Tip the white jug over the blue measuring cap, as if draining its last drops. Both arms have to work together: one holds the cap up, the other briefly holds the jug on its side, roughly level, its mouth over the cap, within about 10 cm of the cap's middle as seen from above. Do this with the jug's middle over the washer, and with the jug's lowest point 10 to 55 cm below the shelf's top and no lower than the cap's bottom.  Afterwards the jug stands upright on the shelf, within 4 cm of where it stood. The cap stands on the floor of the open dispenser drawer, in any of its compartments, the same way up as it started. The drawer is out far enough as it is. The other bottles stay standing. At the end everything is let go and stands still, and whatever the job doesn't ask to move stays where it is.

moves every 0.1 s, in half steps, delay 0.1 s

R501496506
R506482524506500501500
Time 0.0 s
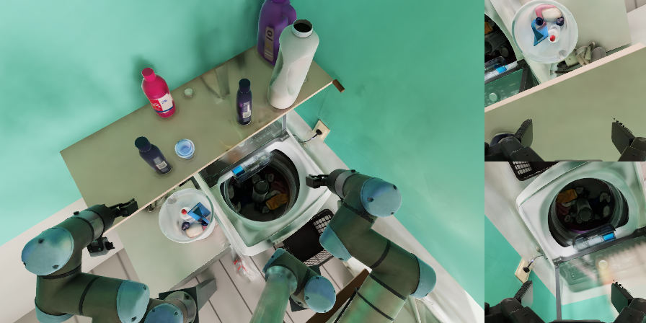C568 R567693316493588547401501484087 L404691290493587549401502483087

R508460553514502501500
R513438580522502500500
R512420604528502501500
R513404623532500504500
R508392638538498505500
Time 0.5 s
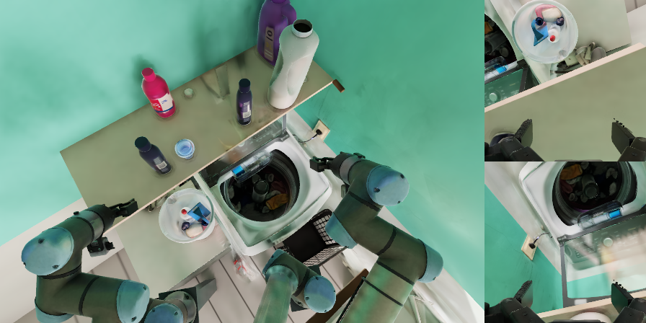C568 R570679334493579562401503485087 L404691290493587549401502483087

R501382649539496508500
R494378654543494508500
R484376654543492510500
R475380650545490511500
R464384642542486512500
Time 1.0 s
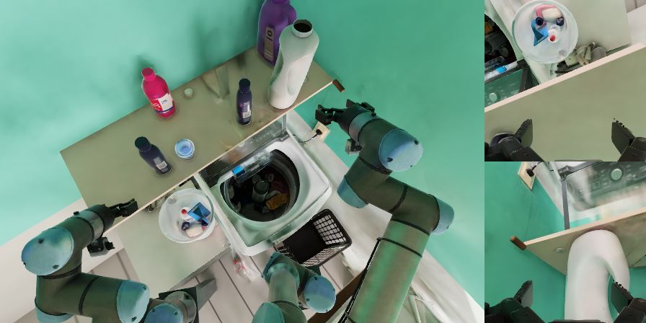C568 R569654365486557581402502482087 L404691290493587549401502483087

R458394632542484514500
R453406617538482514500
R447420604536482513500
R444434587533480510500
R445450573529480510500
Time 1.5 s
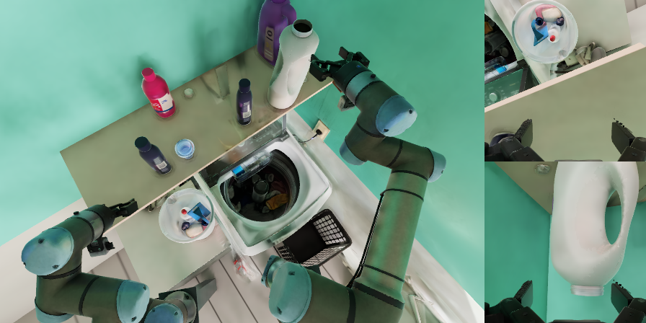C568 R558631394469524592405499468087 L404691290493587549401502483087

R450462557525482509500
R457472544519486508500
R468482530513488505500
R478488518508492502500
R491496506
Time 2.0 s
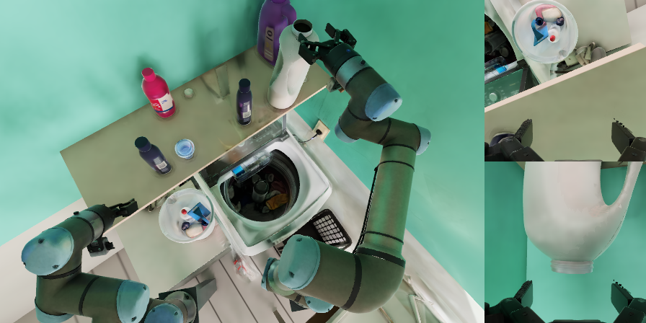C568 R549625404458510590409500458087 L404691290493587549401502483087

R496498501
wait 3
L504500503
L514498511500498502500
L530496524499494504500
L548492536501492506500
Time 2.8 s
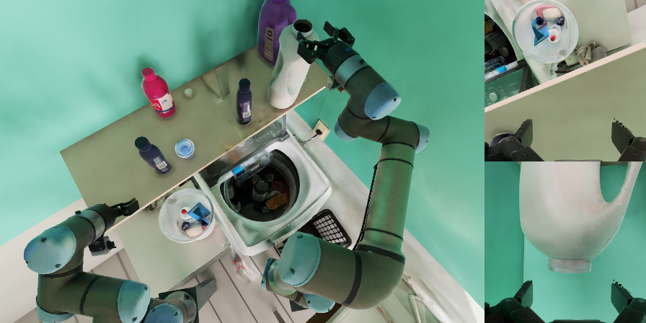C568 R549625404458509590409500457087 L406691291492587548402501482087

L565488545502490509500
L580482550506490511500
L594474553510490512500
L608466552517492509500
L619458548521494508500
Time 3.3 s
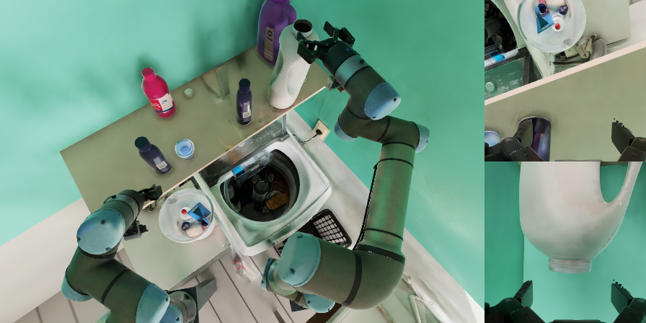C568 R549625404458509590409500457087 L424687302481583552404494474087

L626454543526496505500
L626450535528498503500
L620452523526500501500
L605454514525500499500
L584464508519502498500
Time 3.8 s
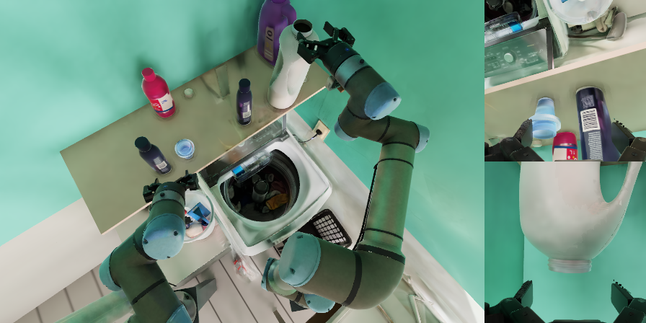C568 R549625404458509590409500457087 L449677309478572566404497472087

L554476504513502496500
L524488501
L506496499
hold
hold
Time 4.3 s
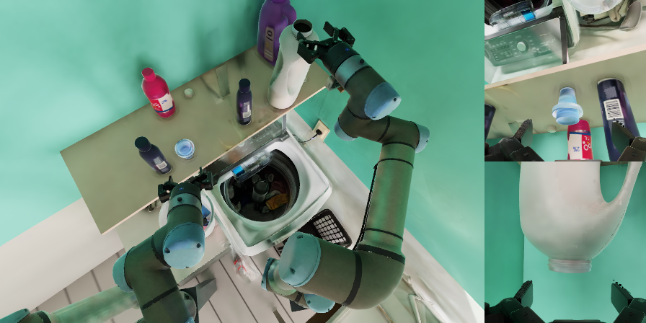C568 R549625404458509590409500457087 L458673310480567571404500473087

hold
R499502504 L500502512502494500484
R499504506 L499504524502488502484
R496506507 L497506534502484502485
R498508508 L498506532500484500500
R498508508 L496508532500486500500
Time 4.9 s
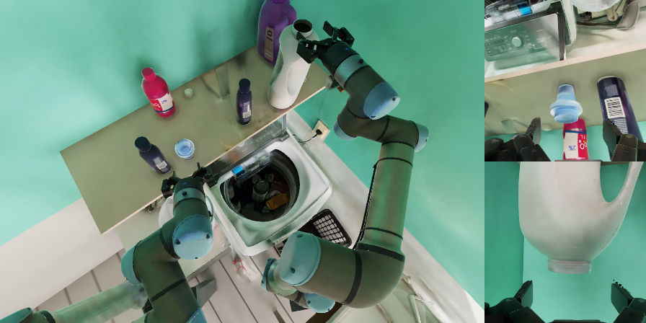C568 R548625404458509590410500457087 L458674314474567570406499465071

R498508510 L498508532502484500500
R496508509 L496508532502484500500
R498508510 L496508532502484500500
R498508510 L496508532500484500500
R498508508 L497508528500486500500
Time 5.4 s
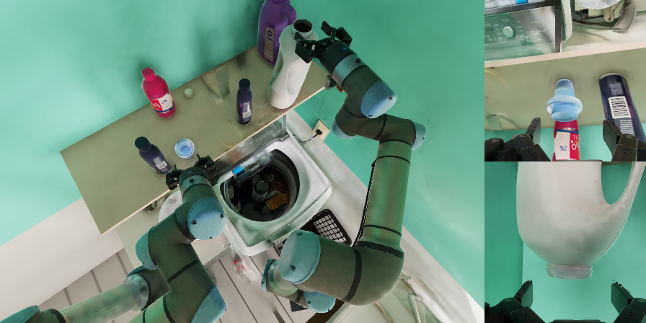C568 R548626406458509590410500457087 L457676322465566567411500454071

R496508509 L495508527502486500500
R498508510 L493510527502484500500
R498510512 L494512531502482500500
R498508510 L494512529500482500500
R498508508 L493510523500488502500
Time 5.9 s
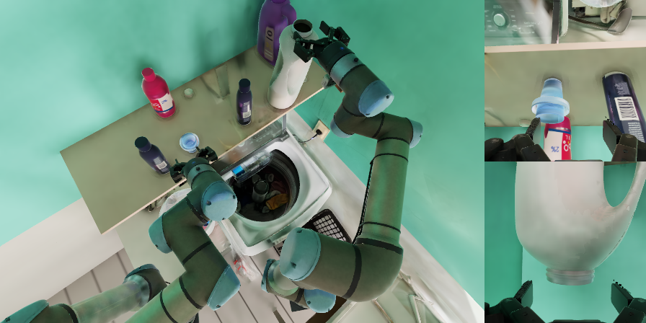C568 R547627408458509590410500457087 L456679328457565562418500443071

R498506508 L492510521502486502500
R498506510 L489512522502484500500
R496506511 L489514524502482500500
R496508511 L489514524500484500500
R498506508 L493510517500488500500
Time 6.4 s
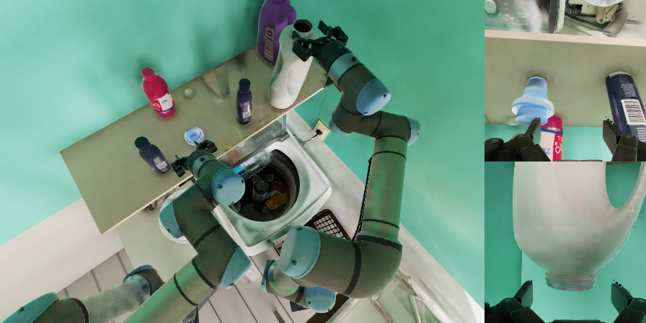C568 R546628409458509590410500457087 L454682333449564557425500434071

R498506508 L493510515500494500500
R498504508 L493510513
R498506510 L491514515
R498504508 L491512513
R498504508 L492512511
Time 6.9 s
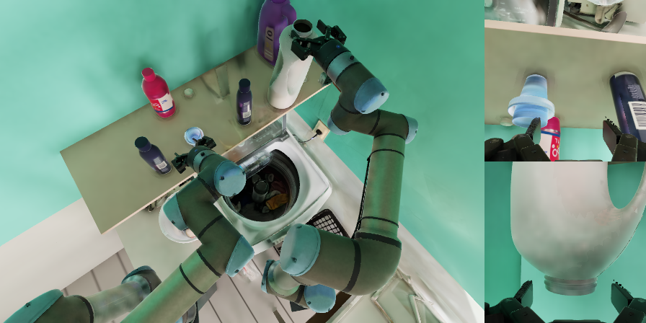C568 R545629411458509590410500457087 L452684336448564556427500432071

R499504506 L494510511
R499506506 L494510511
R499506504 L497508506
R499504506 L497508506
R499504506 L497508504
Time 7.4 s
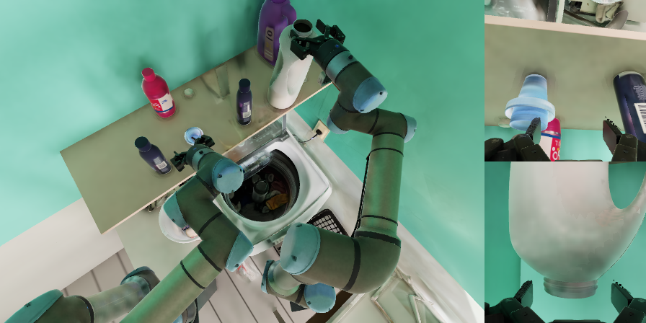C568 R545629411458509590410500457087 L451685338448564556427500432071

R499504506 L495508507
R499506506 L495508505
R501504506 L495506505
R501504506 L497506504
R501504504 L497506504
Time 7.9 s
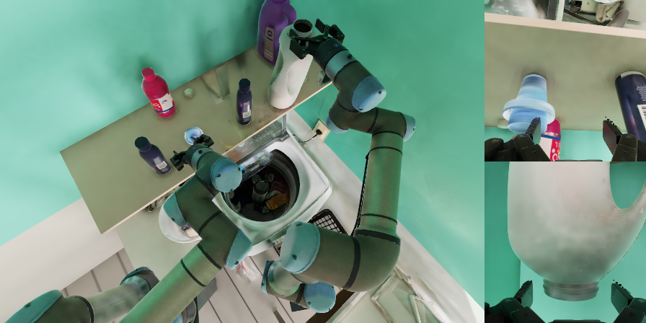C568 R545629412458509590410500457087 L450686339448564556427500432071

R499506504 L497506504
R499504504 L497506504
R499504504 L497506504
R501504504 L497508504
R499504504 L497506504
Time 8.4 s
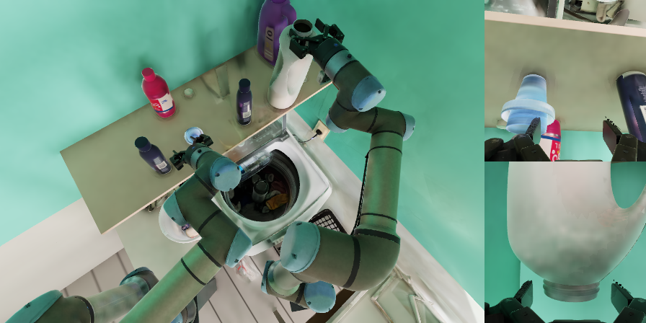C568 R545629413458509590410500457087 L449687340448564556427500432071

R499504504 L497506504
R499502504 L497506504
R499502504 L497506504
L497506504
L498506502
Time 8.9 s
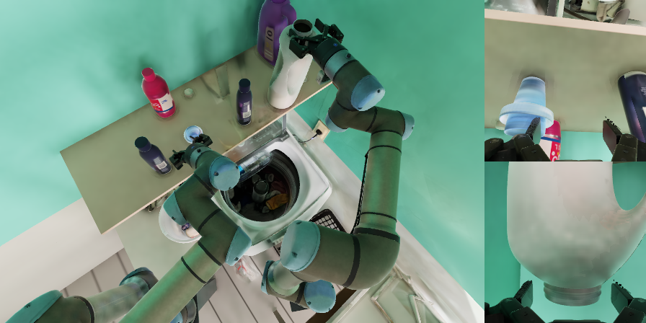C568 R544630413458509590410500457087 L449688340448564556427500432071

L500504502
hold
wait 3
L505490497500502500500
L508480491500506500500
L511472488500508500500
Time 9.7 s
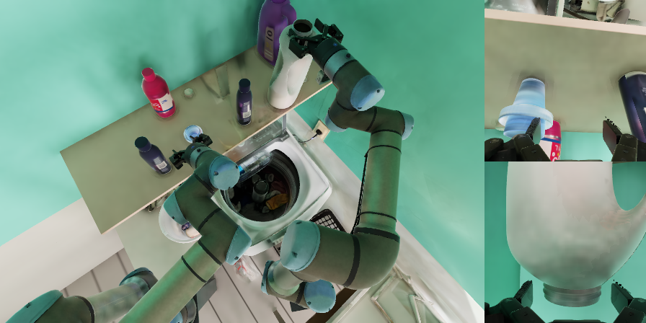C568 R544630414458509590410500457087 L449687340448564556426499433071

L511474488500508500500
R500502500 L514480501500508500500
L518484514500510500500
L522486523500510500500
L522488525500510500500
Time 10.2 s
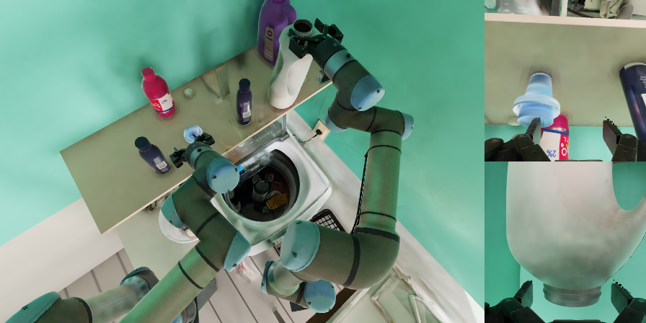C568 R544630414458509590410500457087 L453683341453564560421499438071

L519490520500508500500
L516496522500508500500
L516502523500506500500
L517504528500506500500
L517504526500506500500
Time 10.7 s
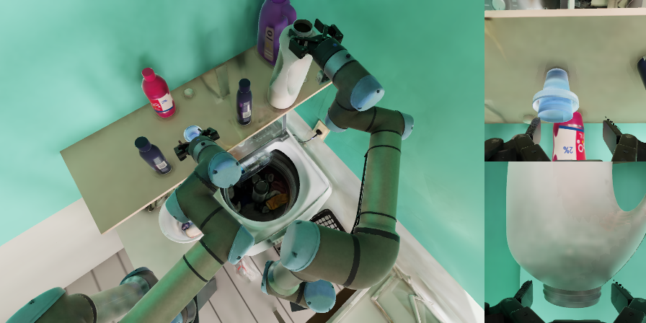C568 R544630414458509590410500457087 L457682346456564563418499443071

L516504522
L513504519500504500500
L503506515
L497510514
L494514511
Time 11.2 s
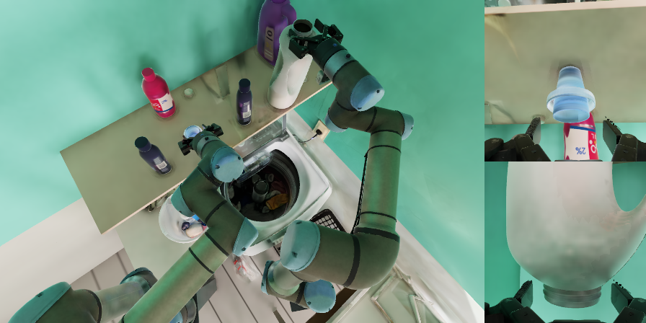C568 R544630414458509590410500457087 L459683350458564564416500445071

L494514509
L495512507
L495512507
L495512507
L495510505
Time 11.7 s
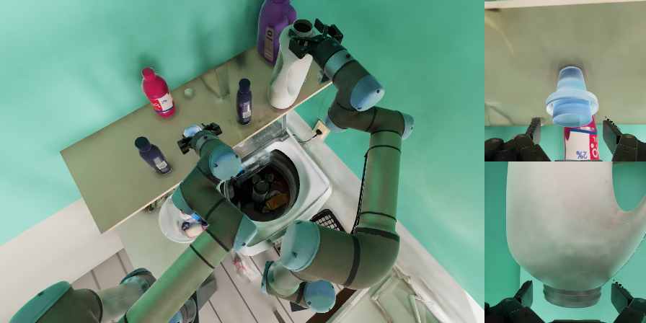C568 R544630414458509590410500457087 L458685352458564564416500445071

L497508504
L497506504
L497506504
L497506504
L497508504
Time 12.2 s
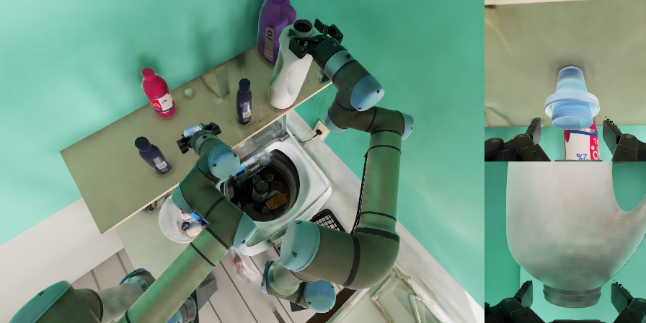C568 R544630414458509590410500457087 L457686353458564564416500445071

L497508504
L497506504
L497506504
L497506504
L497506504
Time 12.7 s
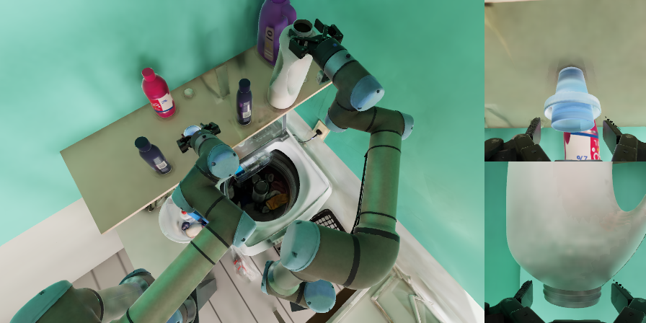C568 R544630414458509590410500457087 L456687354458564564416500445071

L497506504
L497506504
L497506504
L497506504
L497506504
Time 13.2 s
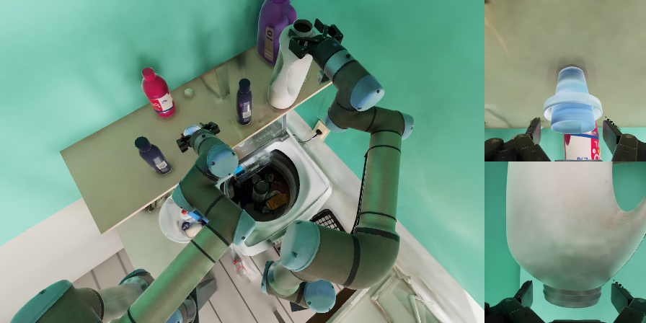C568 R544630414458509590410500457087 L456688355458564564416500445071

L498504502
hold
hold
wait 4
R500500500500500500460 L500500500500500500460
R500500500500500500460 L500500500500500500460
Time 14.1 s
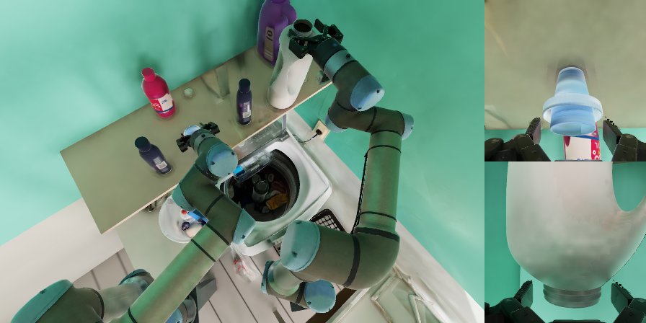C568 R544630414458509590410500457086 L455689355458564564416499445070

R500500500500500500460 L500500500500500500460
R500500500500500500460 L500500500500500500460
R500500500500500500460 L500500500500500500460
R500500500500500500460 L500500500500500500460
R500500500500500500460 L500500500500500500460
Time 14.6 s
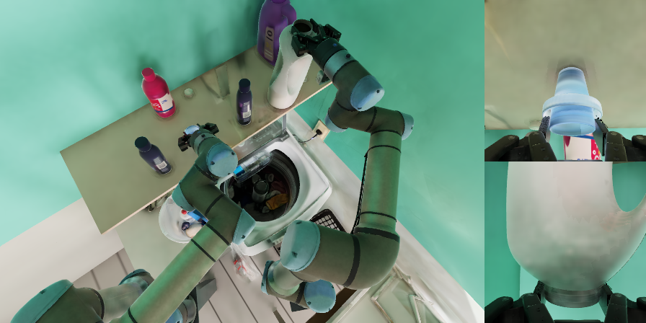C568 R544630414458509590410500457059 L455689355458564564416499445051

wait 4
R500488500 L500488500
R500476500 L500476500
R500466500 L502464500
R500464500 L500464500
R500464500 L500464500
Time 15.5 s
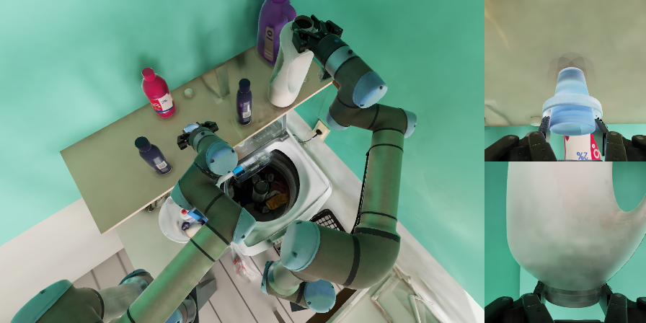C568 R544626414458509590410500457059 L455684355458564564416499445051

R500476498 L500476500
R500490498 L500488500
hold
hold
hold
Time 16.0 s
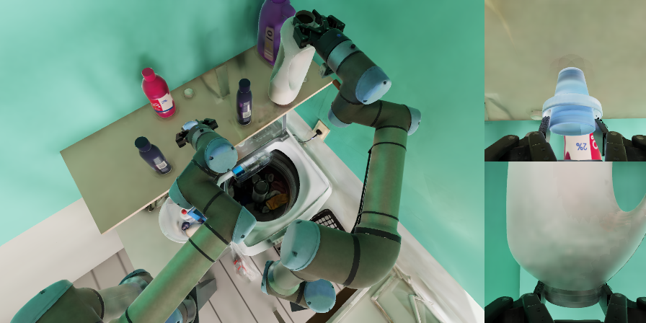C568 R544623413458509590410500457059 L455681355458564564416499445051

hold
R502496492502500498490
R505496473506502491490
R511498445510502482490
R513502413514502470490
R514508387519502463490
R512518368523502456490
R506528352524504450490
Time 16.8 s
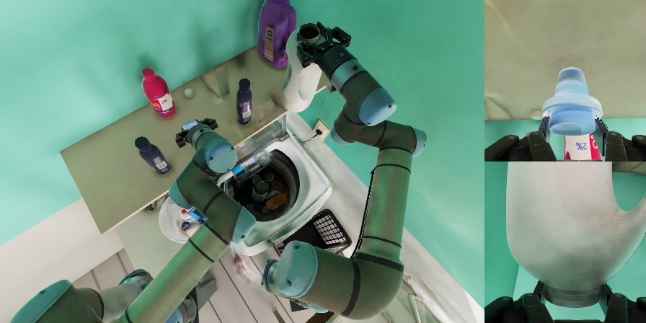C568 R547624394461508592412525460059 L455681355458564564416499445051

R500544345525504446490
R492556342525504444490
R487570347523504443490
R483580358521506445490
R478586371520506449490
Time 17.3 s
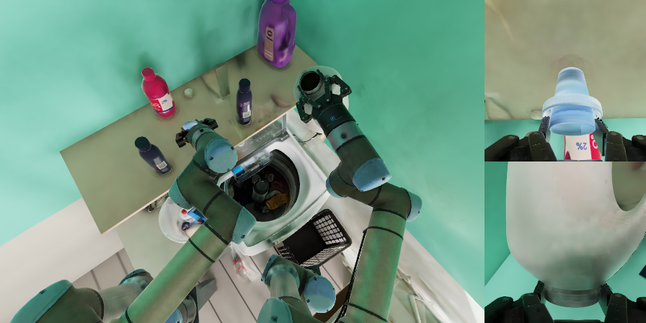C568 R545637359467506594431567471059 L455681355458564564416499445051

R479584390519504455490
R481576411516502462490
R484560434510502471490
R490540459506502481490
R495516483502502490490
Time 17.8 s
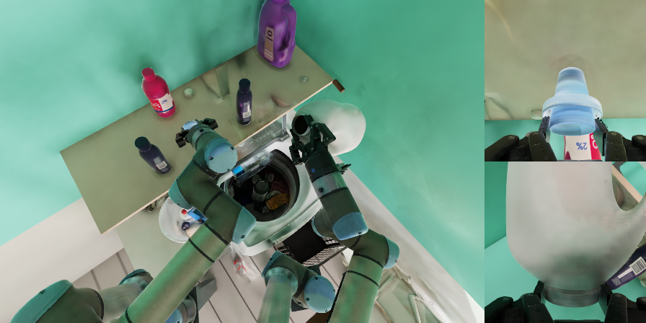C568 R541653340471505595452586481059 L455681355458564564416499445051

R500506498
hold
hold
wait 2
L561504490500518498490
L692514458498558498490
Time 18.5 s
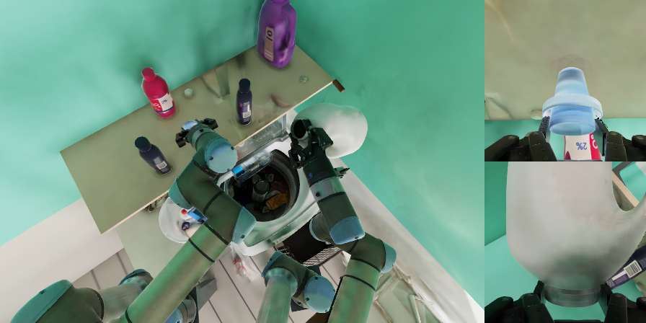C568 R541654339471505596453586482059 L457681355459564565416500446051

L805524411498594500490
L726518426500572502490
L649512435502550500490
L554506476500518500490
L543506478500514500490
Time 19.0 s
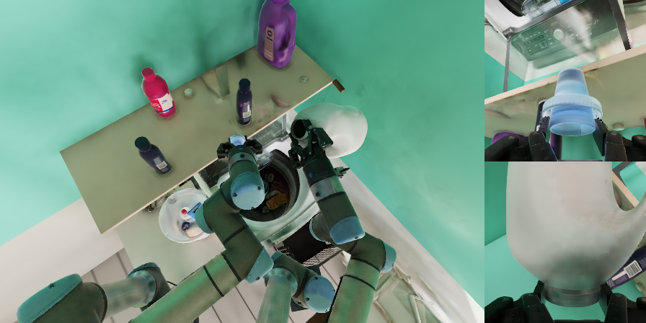C568 R541654339471505596453586482059 L499684342492564576400500490051

hold
hold
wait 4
L504508503498502502490
L515528507496506501490
L532556514492514500490
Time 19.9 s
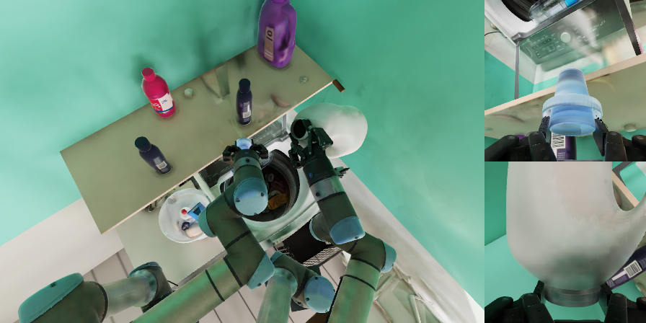C568 R541654339471505596453586482059 L503686341495565576400499494051

L547586519490522500490
L558610526485530501490
L564628527485536501490
L566638525486542499490
L565644521490548498490
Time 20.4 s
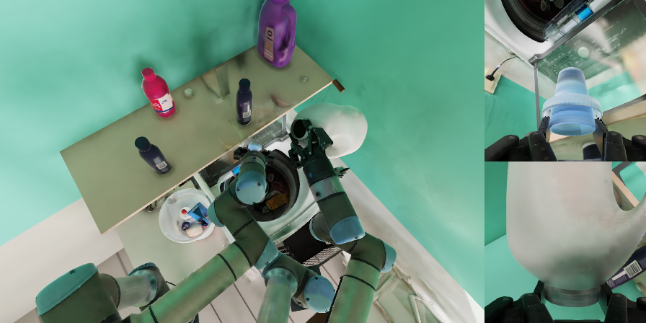C568 R541654339471505596453586482059 L514707346510571569401500515051

L562644516493552496490
L555640511497554495490
L546632503501554496490
L536620495505552495490
L527606487509550494490
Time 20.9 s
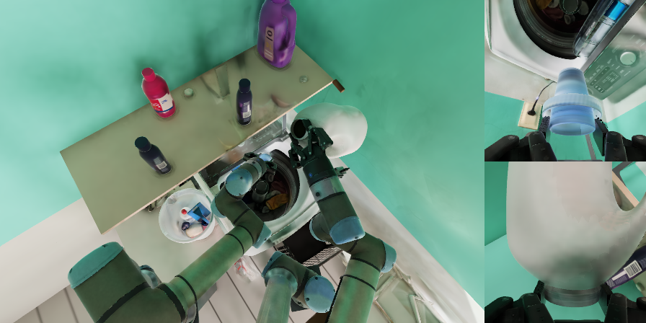C568 R541654339471505596453586482059 L528740348541572556417503556051

L518590481512546492490
L510574480511542494490
L504558480511534494490
L501542482509526496490
L500526488507516497490
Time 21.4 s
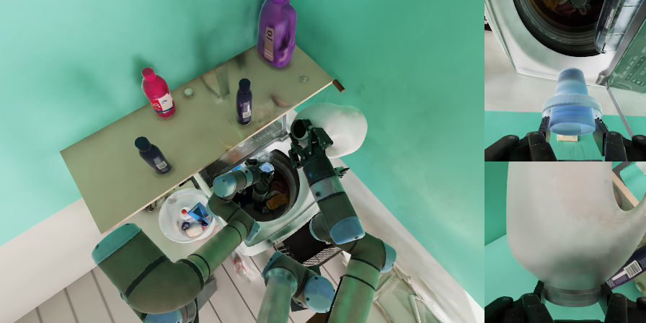C568 R541654339471505596453586482059 L530756344560565546439501579051

L499510494502506498490
hold
hold
hold
hold
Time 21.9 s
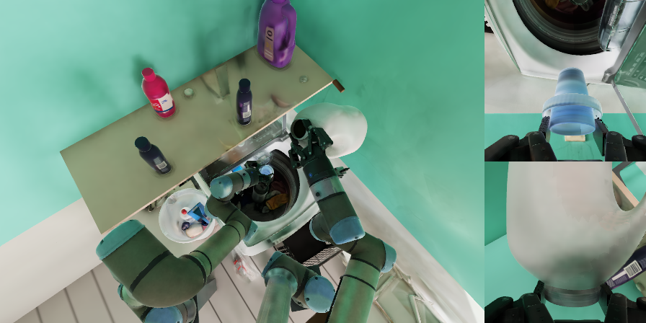C568 R541654339471505596453586482059 L530758343562564545441500580051

R502502502
R504512511502498498490
R510526522503496494490
R513544535504494491490
R516558544505494487490
R515574550507492485490
R513586549509492483490
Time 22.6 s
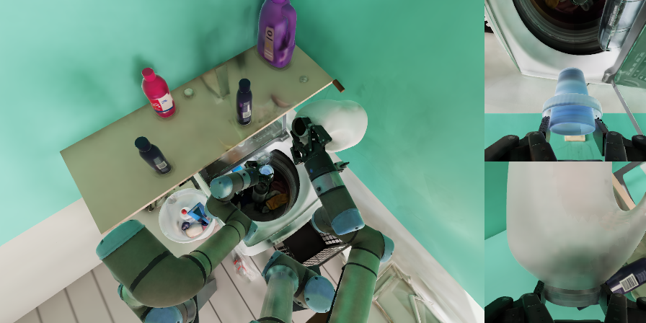C568 R544663347468503595461590483059 L530758343562564545441500580051

R511598547510490482490
R508608542510490480490
R503618535510488480490
R497622524512490480490
R493624515512490480490
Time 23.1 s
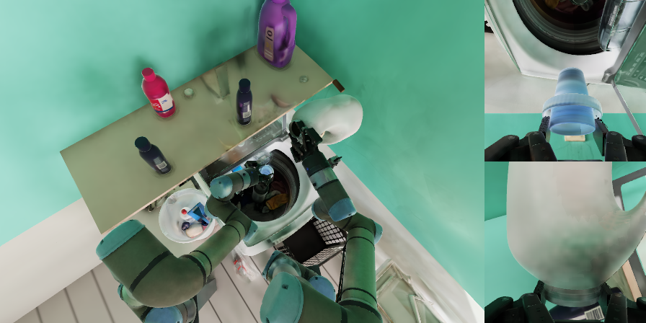C568 R545687356460501592477597489059 L530758343562564545441500580051

R487620504512490478490
R480616496512490478490
R478610488512490480490
R475600481512490482490
R474588477509492485490
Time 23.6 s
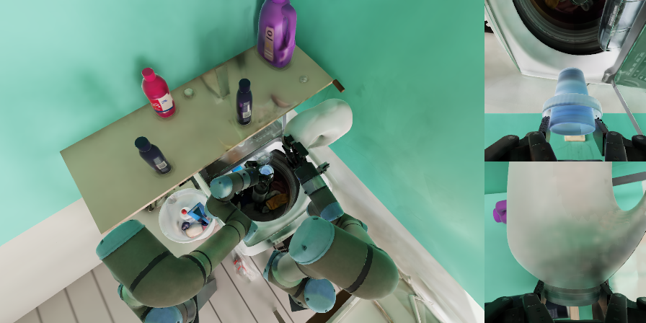C568 R541713355453499588493600498059 L530758343562564545441500580051

R476574475509494487490
R480558478506494489490
R483542482506494491490
R490526488503498494490
R497512495
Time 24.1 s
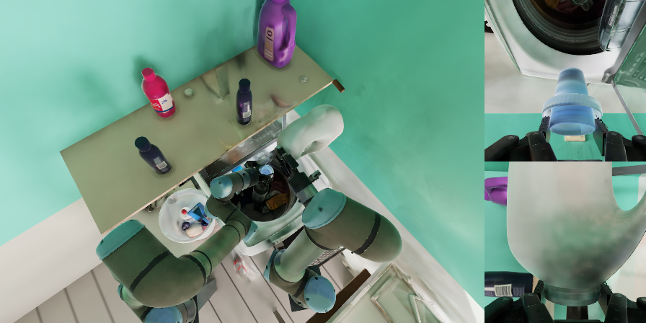C568 R536725351449498586502600503059 L530758343562564545441500580051

R498504498
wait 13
R502496502
R507486505498500502490
R512470513497502506490
R519452518494504509490
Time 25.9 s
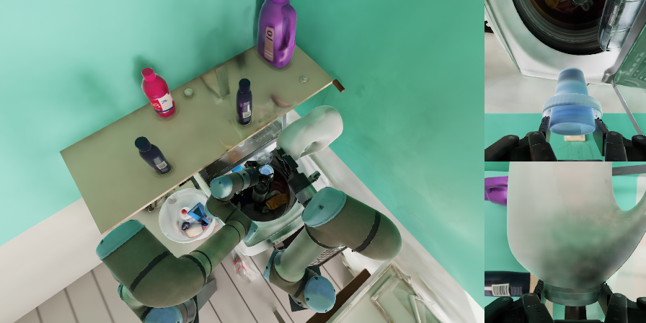C568 R537724351449499586500600502059 L530758343562564545441500580051

R522436523493506513490
R524422523491508515490
R526408521491510517490
R525396517488510518490
R522386511488510520490
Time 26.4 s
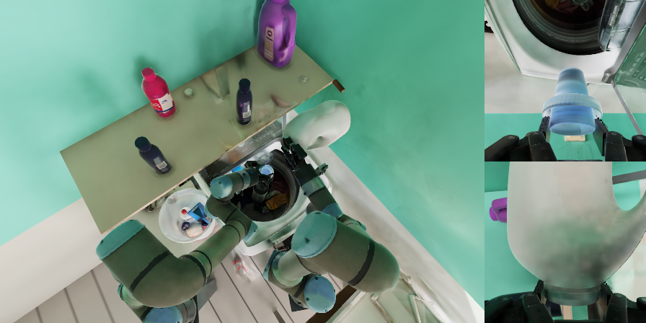C568 R542707356455500589488599494059 L530758343562564545441500580051

R518380501488510520490
R514376492488510520490
R506376481490510520490
R501378472489512522490
R497384463490512520490
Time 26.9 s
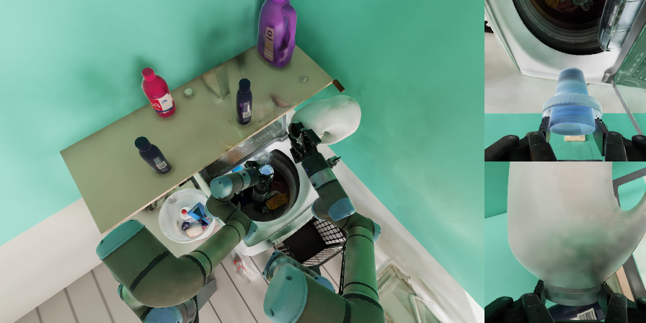C568 R545680354463502593471595486059 L530758343562564545441500580051

R490390455490510520490
R487402451490508518490
R486414448493508517490
R485428450493508513490
R486442457496508511490
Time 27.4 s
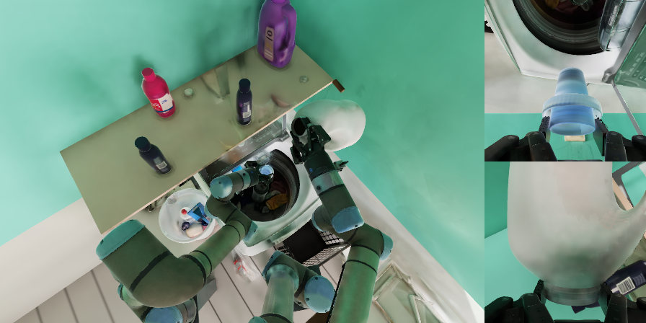C568 R542659344469504595457588482059 L530758343562564545441500580051

R488458465496506509490
R492474478499504506490
R496486489
R498494498
R498496498
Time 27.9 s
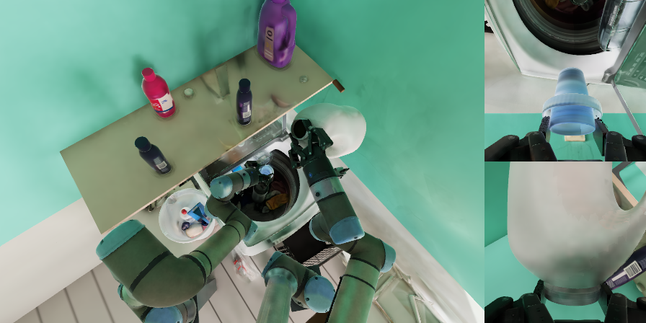C568 R541654339472505596453586482059 L530758343562564545441500580051

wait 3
R503492505500498502490
R506476522496498509490
R514454545492498521490
R516436573488498530490
R520422596486496540490
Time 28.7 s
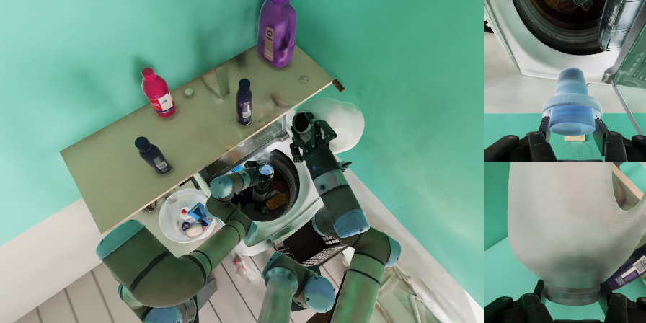C568 R543647346470505595444580478059 L530758343562564545441500580051

R520416616483496546490
R521416632479496553490
R518422646477496555490
R512434655477494557490
R505446660475494556490
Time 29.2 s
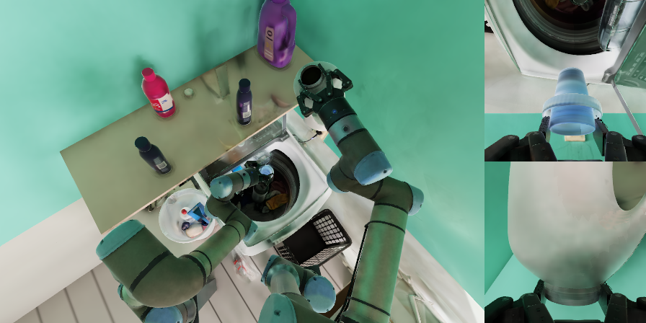C568 R547628376464507593419548466059 L530758343562564545441500580051

R498462655475496554490
R492474645476496548490
R487488628479498543490
R485494607481498535490
R486500581484498528490
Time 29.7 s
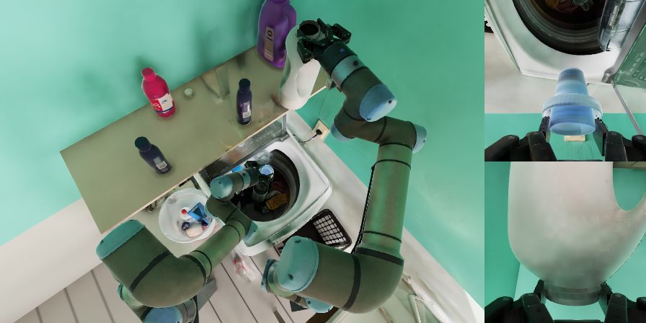C568 R546622407459508591409508458059 L530758343562564545441500580051

R490502551491498517490
R495504524496500509490
R496502507
hold
hold
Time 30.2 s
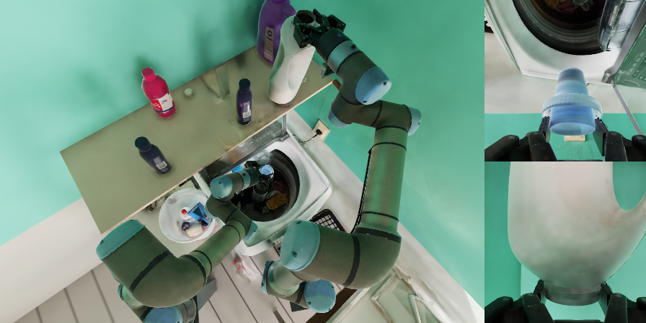C568 R545622413458509590409500458059 L530758343562564545441500580051

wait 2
L501504504500498502490
L501516515496492501490
L501532529489482504490
L498550542485472505490
L496564552482464507490
L492578562480456506490
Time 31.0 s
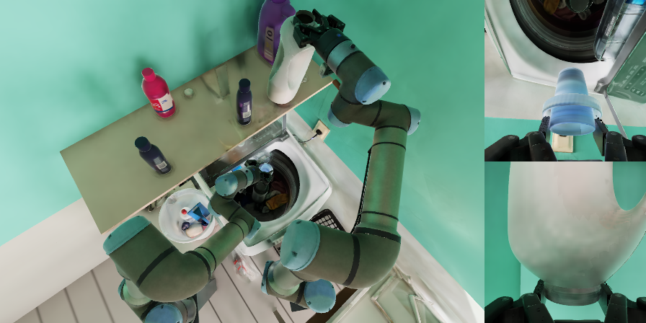C568 R544623414458509590409499458059 L530765350552570549429504570051

L489588567480448508490
L484596570480442508490
L480600570484438511490
L476600569488434510490
L475598566494432511490
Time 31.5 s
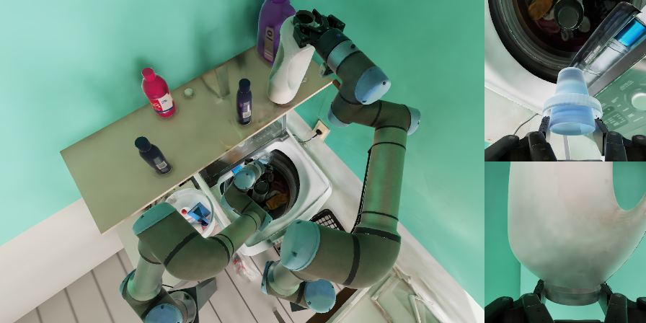C568 R544623414458509590409499458059 L526787365523580555405506531051

L472594562500432510490
L471588555504436511490
L470580549508438510490
L471570543515442509490
L474560538519448508490
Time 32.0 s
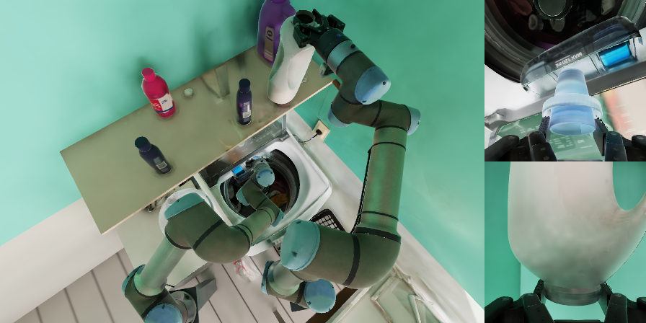C568 R544623414458509590409499458059 L519806378487578561402499480051

L477552532521454508490
L482544527519462508490
L486534522519468506490
L491524517517476505490
L493518513516482503490
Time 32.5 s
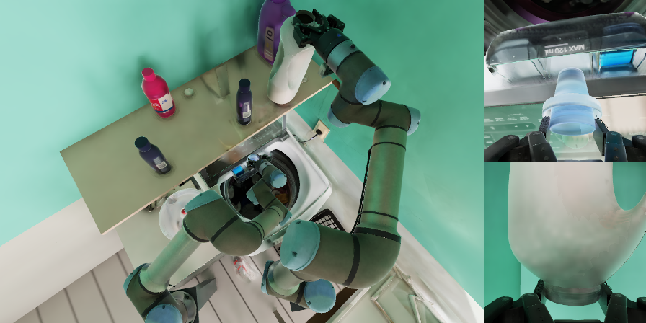C568 R544623414458509590409499458059 L514816384464567565412499452051

L496510507510490502490
L499504504504496501490
L500500500
hold
hold
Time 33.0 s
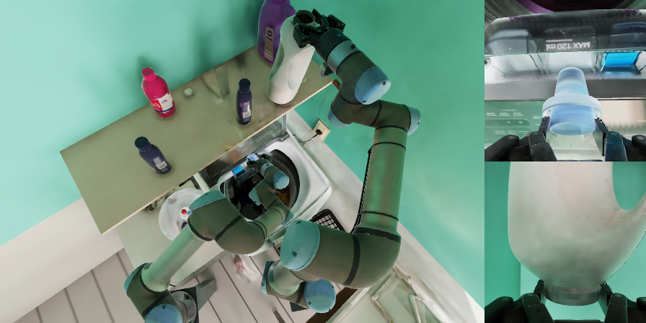C568 R544623414458509590409499458059 L514817385461564566414500449051

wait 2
R500506500 L502510502
R500510500 L501520504
R500514500 L501526506
R500512502 L499526506
R498512502 L499526504
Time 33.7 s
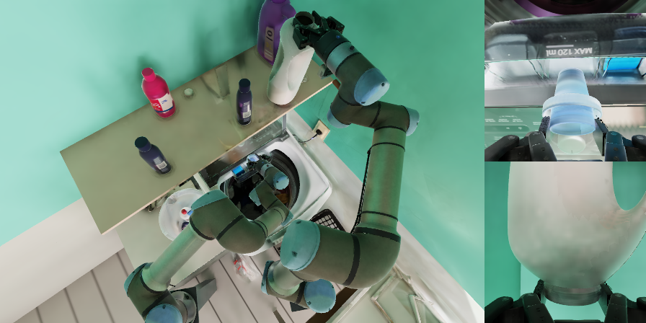C568 R544624414458509590409499458059 L514821385461564566414500449051

R498512502 L502526500
R500510500 L502516500
R500510500 L502514500
R500510500 L502514500
R500510502 L500518500
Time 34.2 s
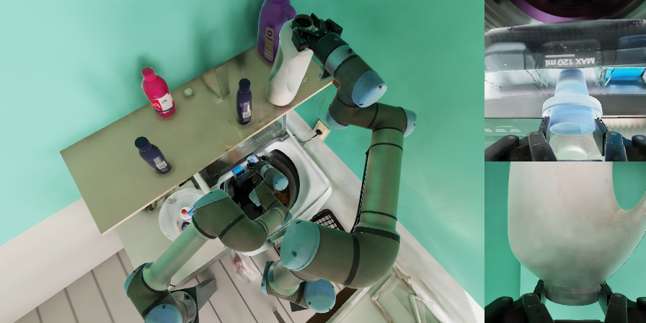C568 R544627414458509590409499458059 L514826385461564566414500449051

R500508502 L502516498
R500508502 L502514498
R498508500 L505512497
R498508500 L502510498
R500506500 L504510499
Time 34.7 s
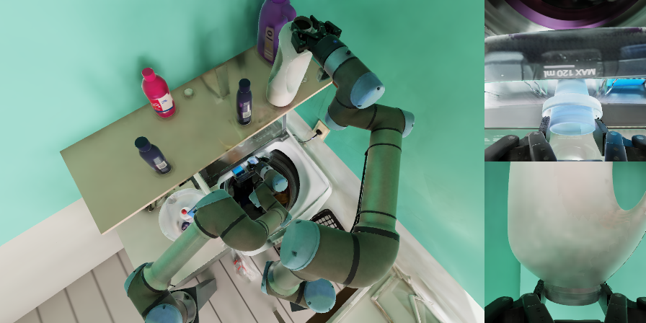C568 R544628414458509590409499458059 L515829385460564566414500449051

R500504500 L502510498
R500504500 L504510499
R500506500 L502508498
R500506500 L502508498
R500506500 L502506498
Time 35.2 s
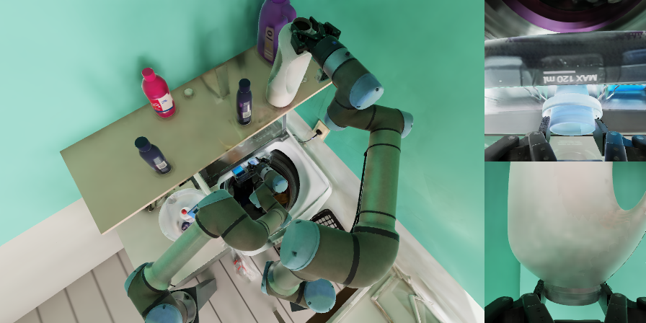C568 R544629414458509590409500458059 L515831384460564566414500449051

R500504500 L502506498
L504504499
L504504499
L502504498
L502506498
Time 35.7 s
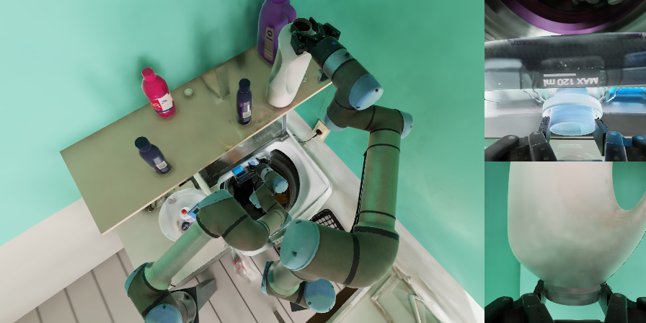C568 R544629414458509590409499458059 L515832384460564566414500449051

L502506498
L502506498
L502504498
L502504498
L502506498
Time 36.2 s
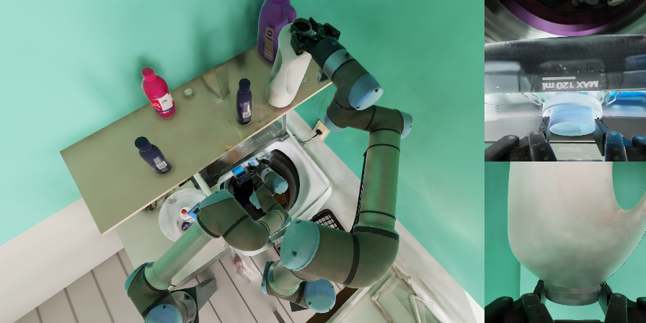C568 R544630414458509590409499458059 L515833383461564566414500449051

L502506500
hold
hold
hold
hold
R500500500500500500528 L495500507
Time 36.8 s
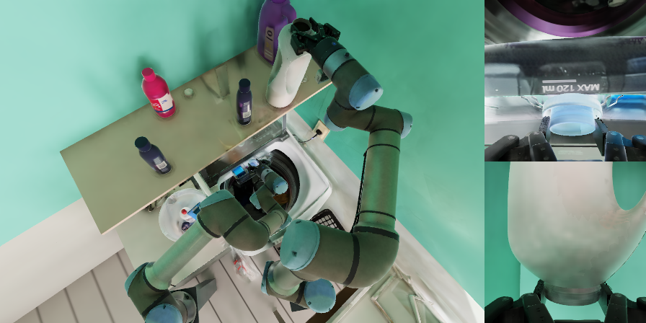C568 R544630414458509590409499458059 L516834383461564566414500449051

R500500500500500500528 L489500516
R500500500500500500528 L488500518
R500500500500500500520 L491500515
R503492496500500500507 L495502505
R504482491 L495504503
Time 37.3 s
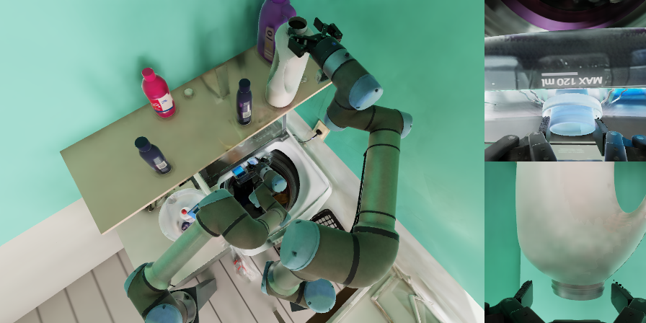C568 R544630414458509590409499458087 L514834386461564566414500449051

R504482491 L498504500
R504480489 L498508500
R506482491 L500508500
R506480489 L500510502
R506480489 L500508502
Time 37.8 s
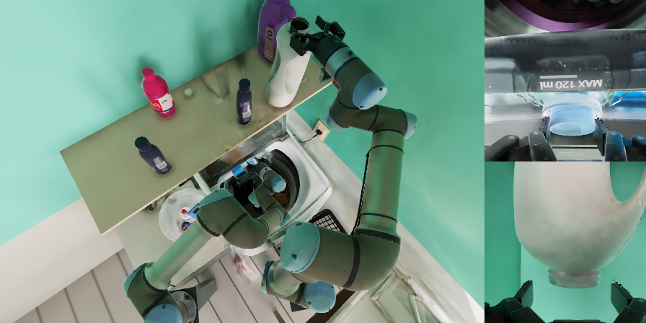C568 R545626412458509590409499458087 L514835386461564566414500449051

R506482489 L500510500
R506482489 L498510500
R504486491 L498510500
R504486491 L500508500
R504488491 L500508500
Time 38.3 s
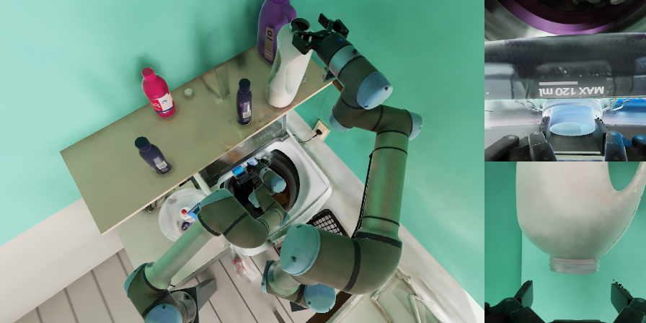C568 R546623411458509590409499458087 L514837386461564566414500449051

R504488491 L500506502
R504488493 L500506500
R504490493 L500506500
R505490495 L498506500
R503492494 L498504500
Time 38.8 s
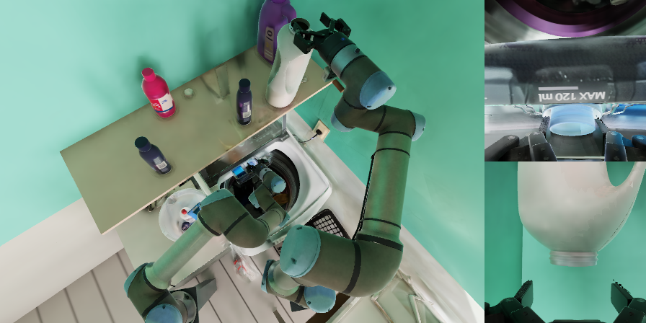C568 R546622409458509590409499458087 L514839386461564566414500449051

R503494494 L500502500
R503494494 L500504500
R503494494 L500504500
R503494496 L498504500
R503492494 L500504500
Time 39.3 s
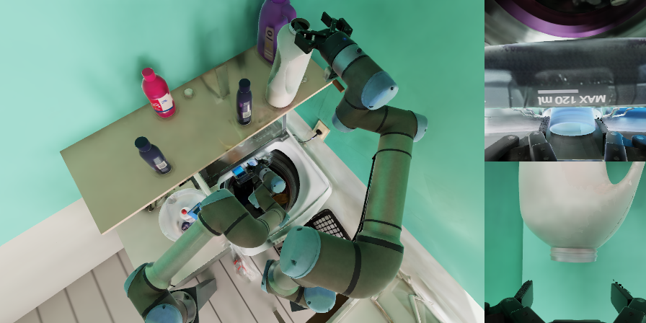C568 R547621409458509590409499458087 L514839386461564566414500449051

R503492494 L500504500
R503490494 L500506500
R503492494 L500504500
R503492494 L500504500
R503492494 L500504500
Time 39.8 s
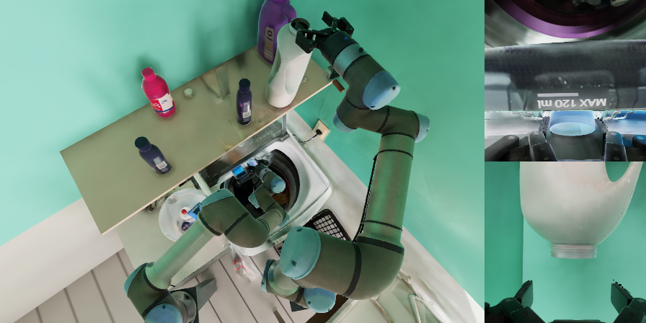C568 R547620408458509590409499458087 L514840386461564566414500449051

R501494494
R501494496
R501496496
hold
hold
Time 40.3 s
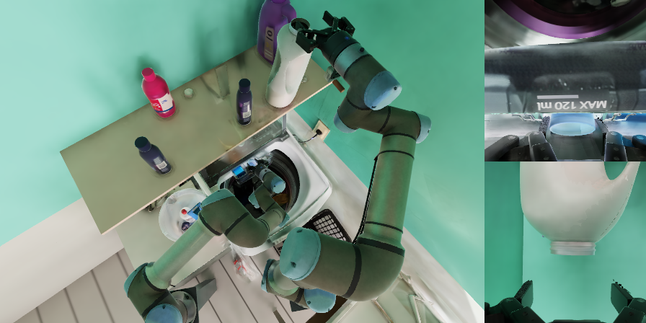C568 R547619407458509590409499458087 L514841386461564566414500449051

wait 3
L500500502500500500514
L500498502500500500507
L498498500500500500507
L498496500
L498486500
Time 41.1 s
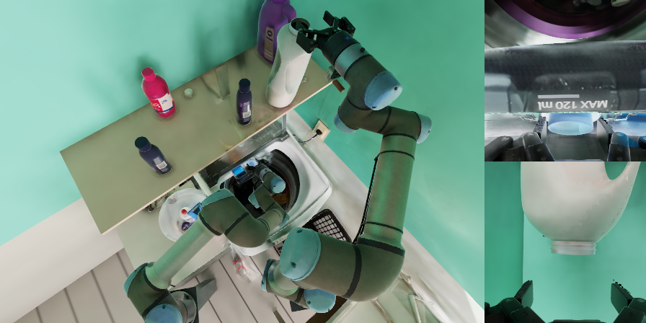C568 R547619407458509590409500458087 L514841386461564566414500449057

L502472502
L500466500
L500464500
L500476500
L502476498
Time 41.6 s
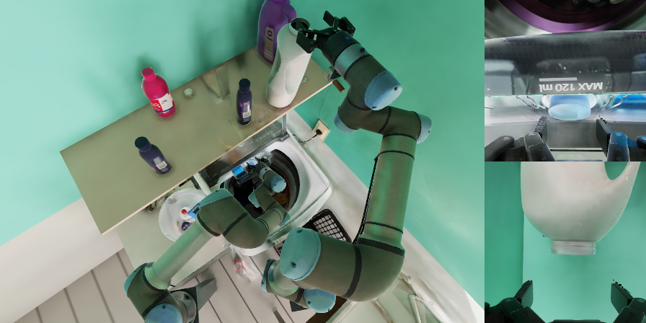C568 R547619407458509590409500458087 L514835386461564566414500449057

L503474494
L503472494
L508472491
L508472489
L511470488
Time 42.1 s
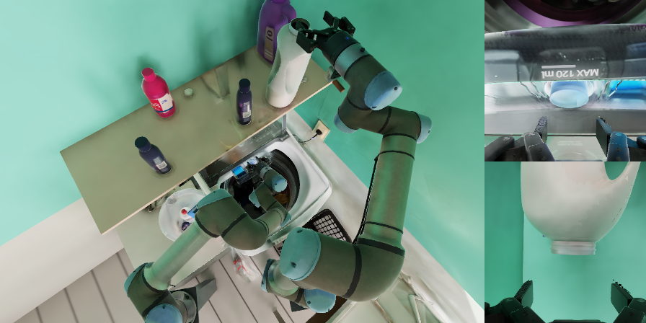C568 R547619407458509590409500458087 L515830385461565565414500449057

L509472487
L511472486
L511470486
L508480491
L503490496
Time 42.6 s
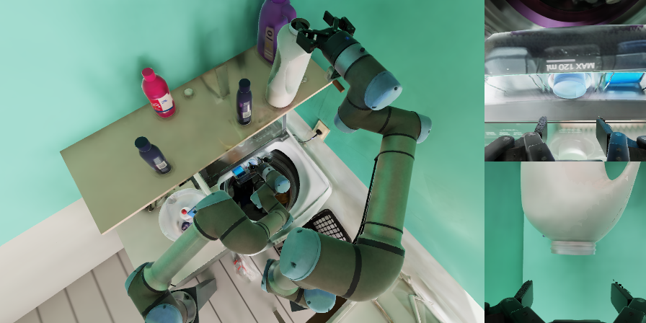C568 R547619407458509590409500458087 L517824382461565565414500449057

hold
hold
hold
hold
hold
hold
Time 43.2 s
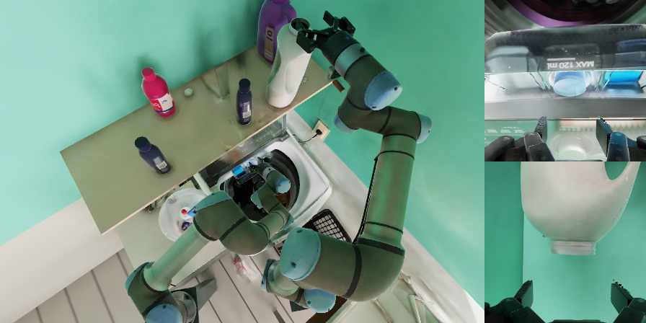C568 R547619407458509590409500458087 L517824382461564566414500449057

hold
hold
hold
hold
hold
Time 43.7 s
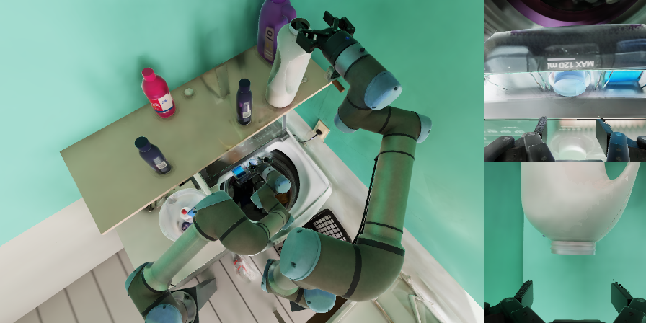C568 R547619407458509590409500458087 L517824382461564566414500449057

hold
hold
hold
hold
hold
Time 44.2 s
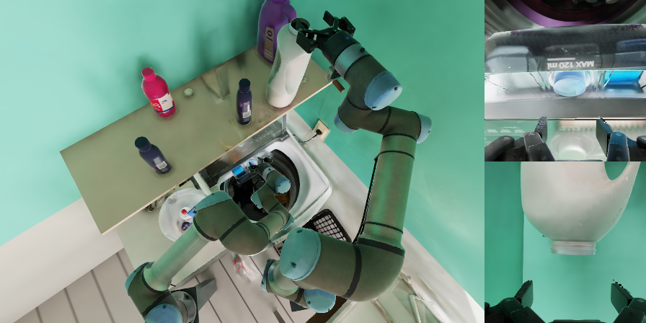C568 R547619407458509590409500458087 L517824382461564566414500449057

done
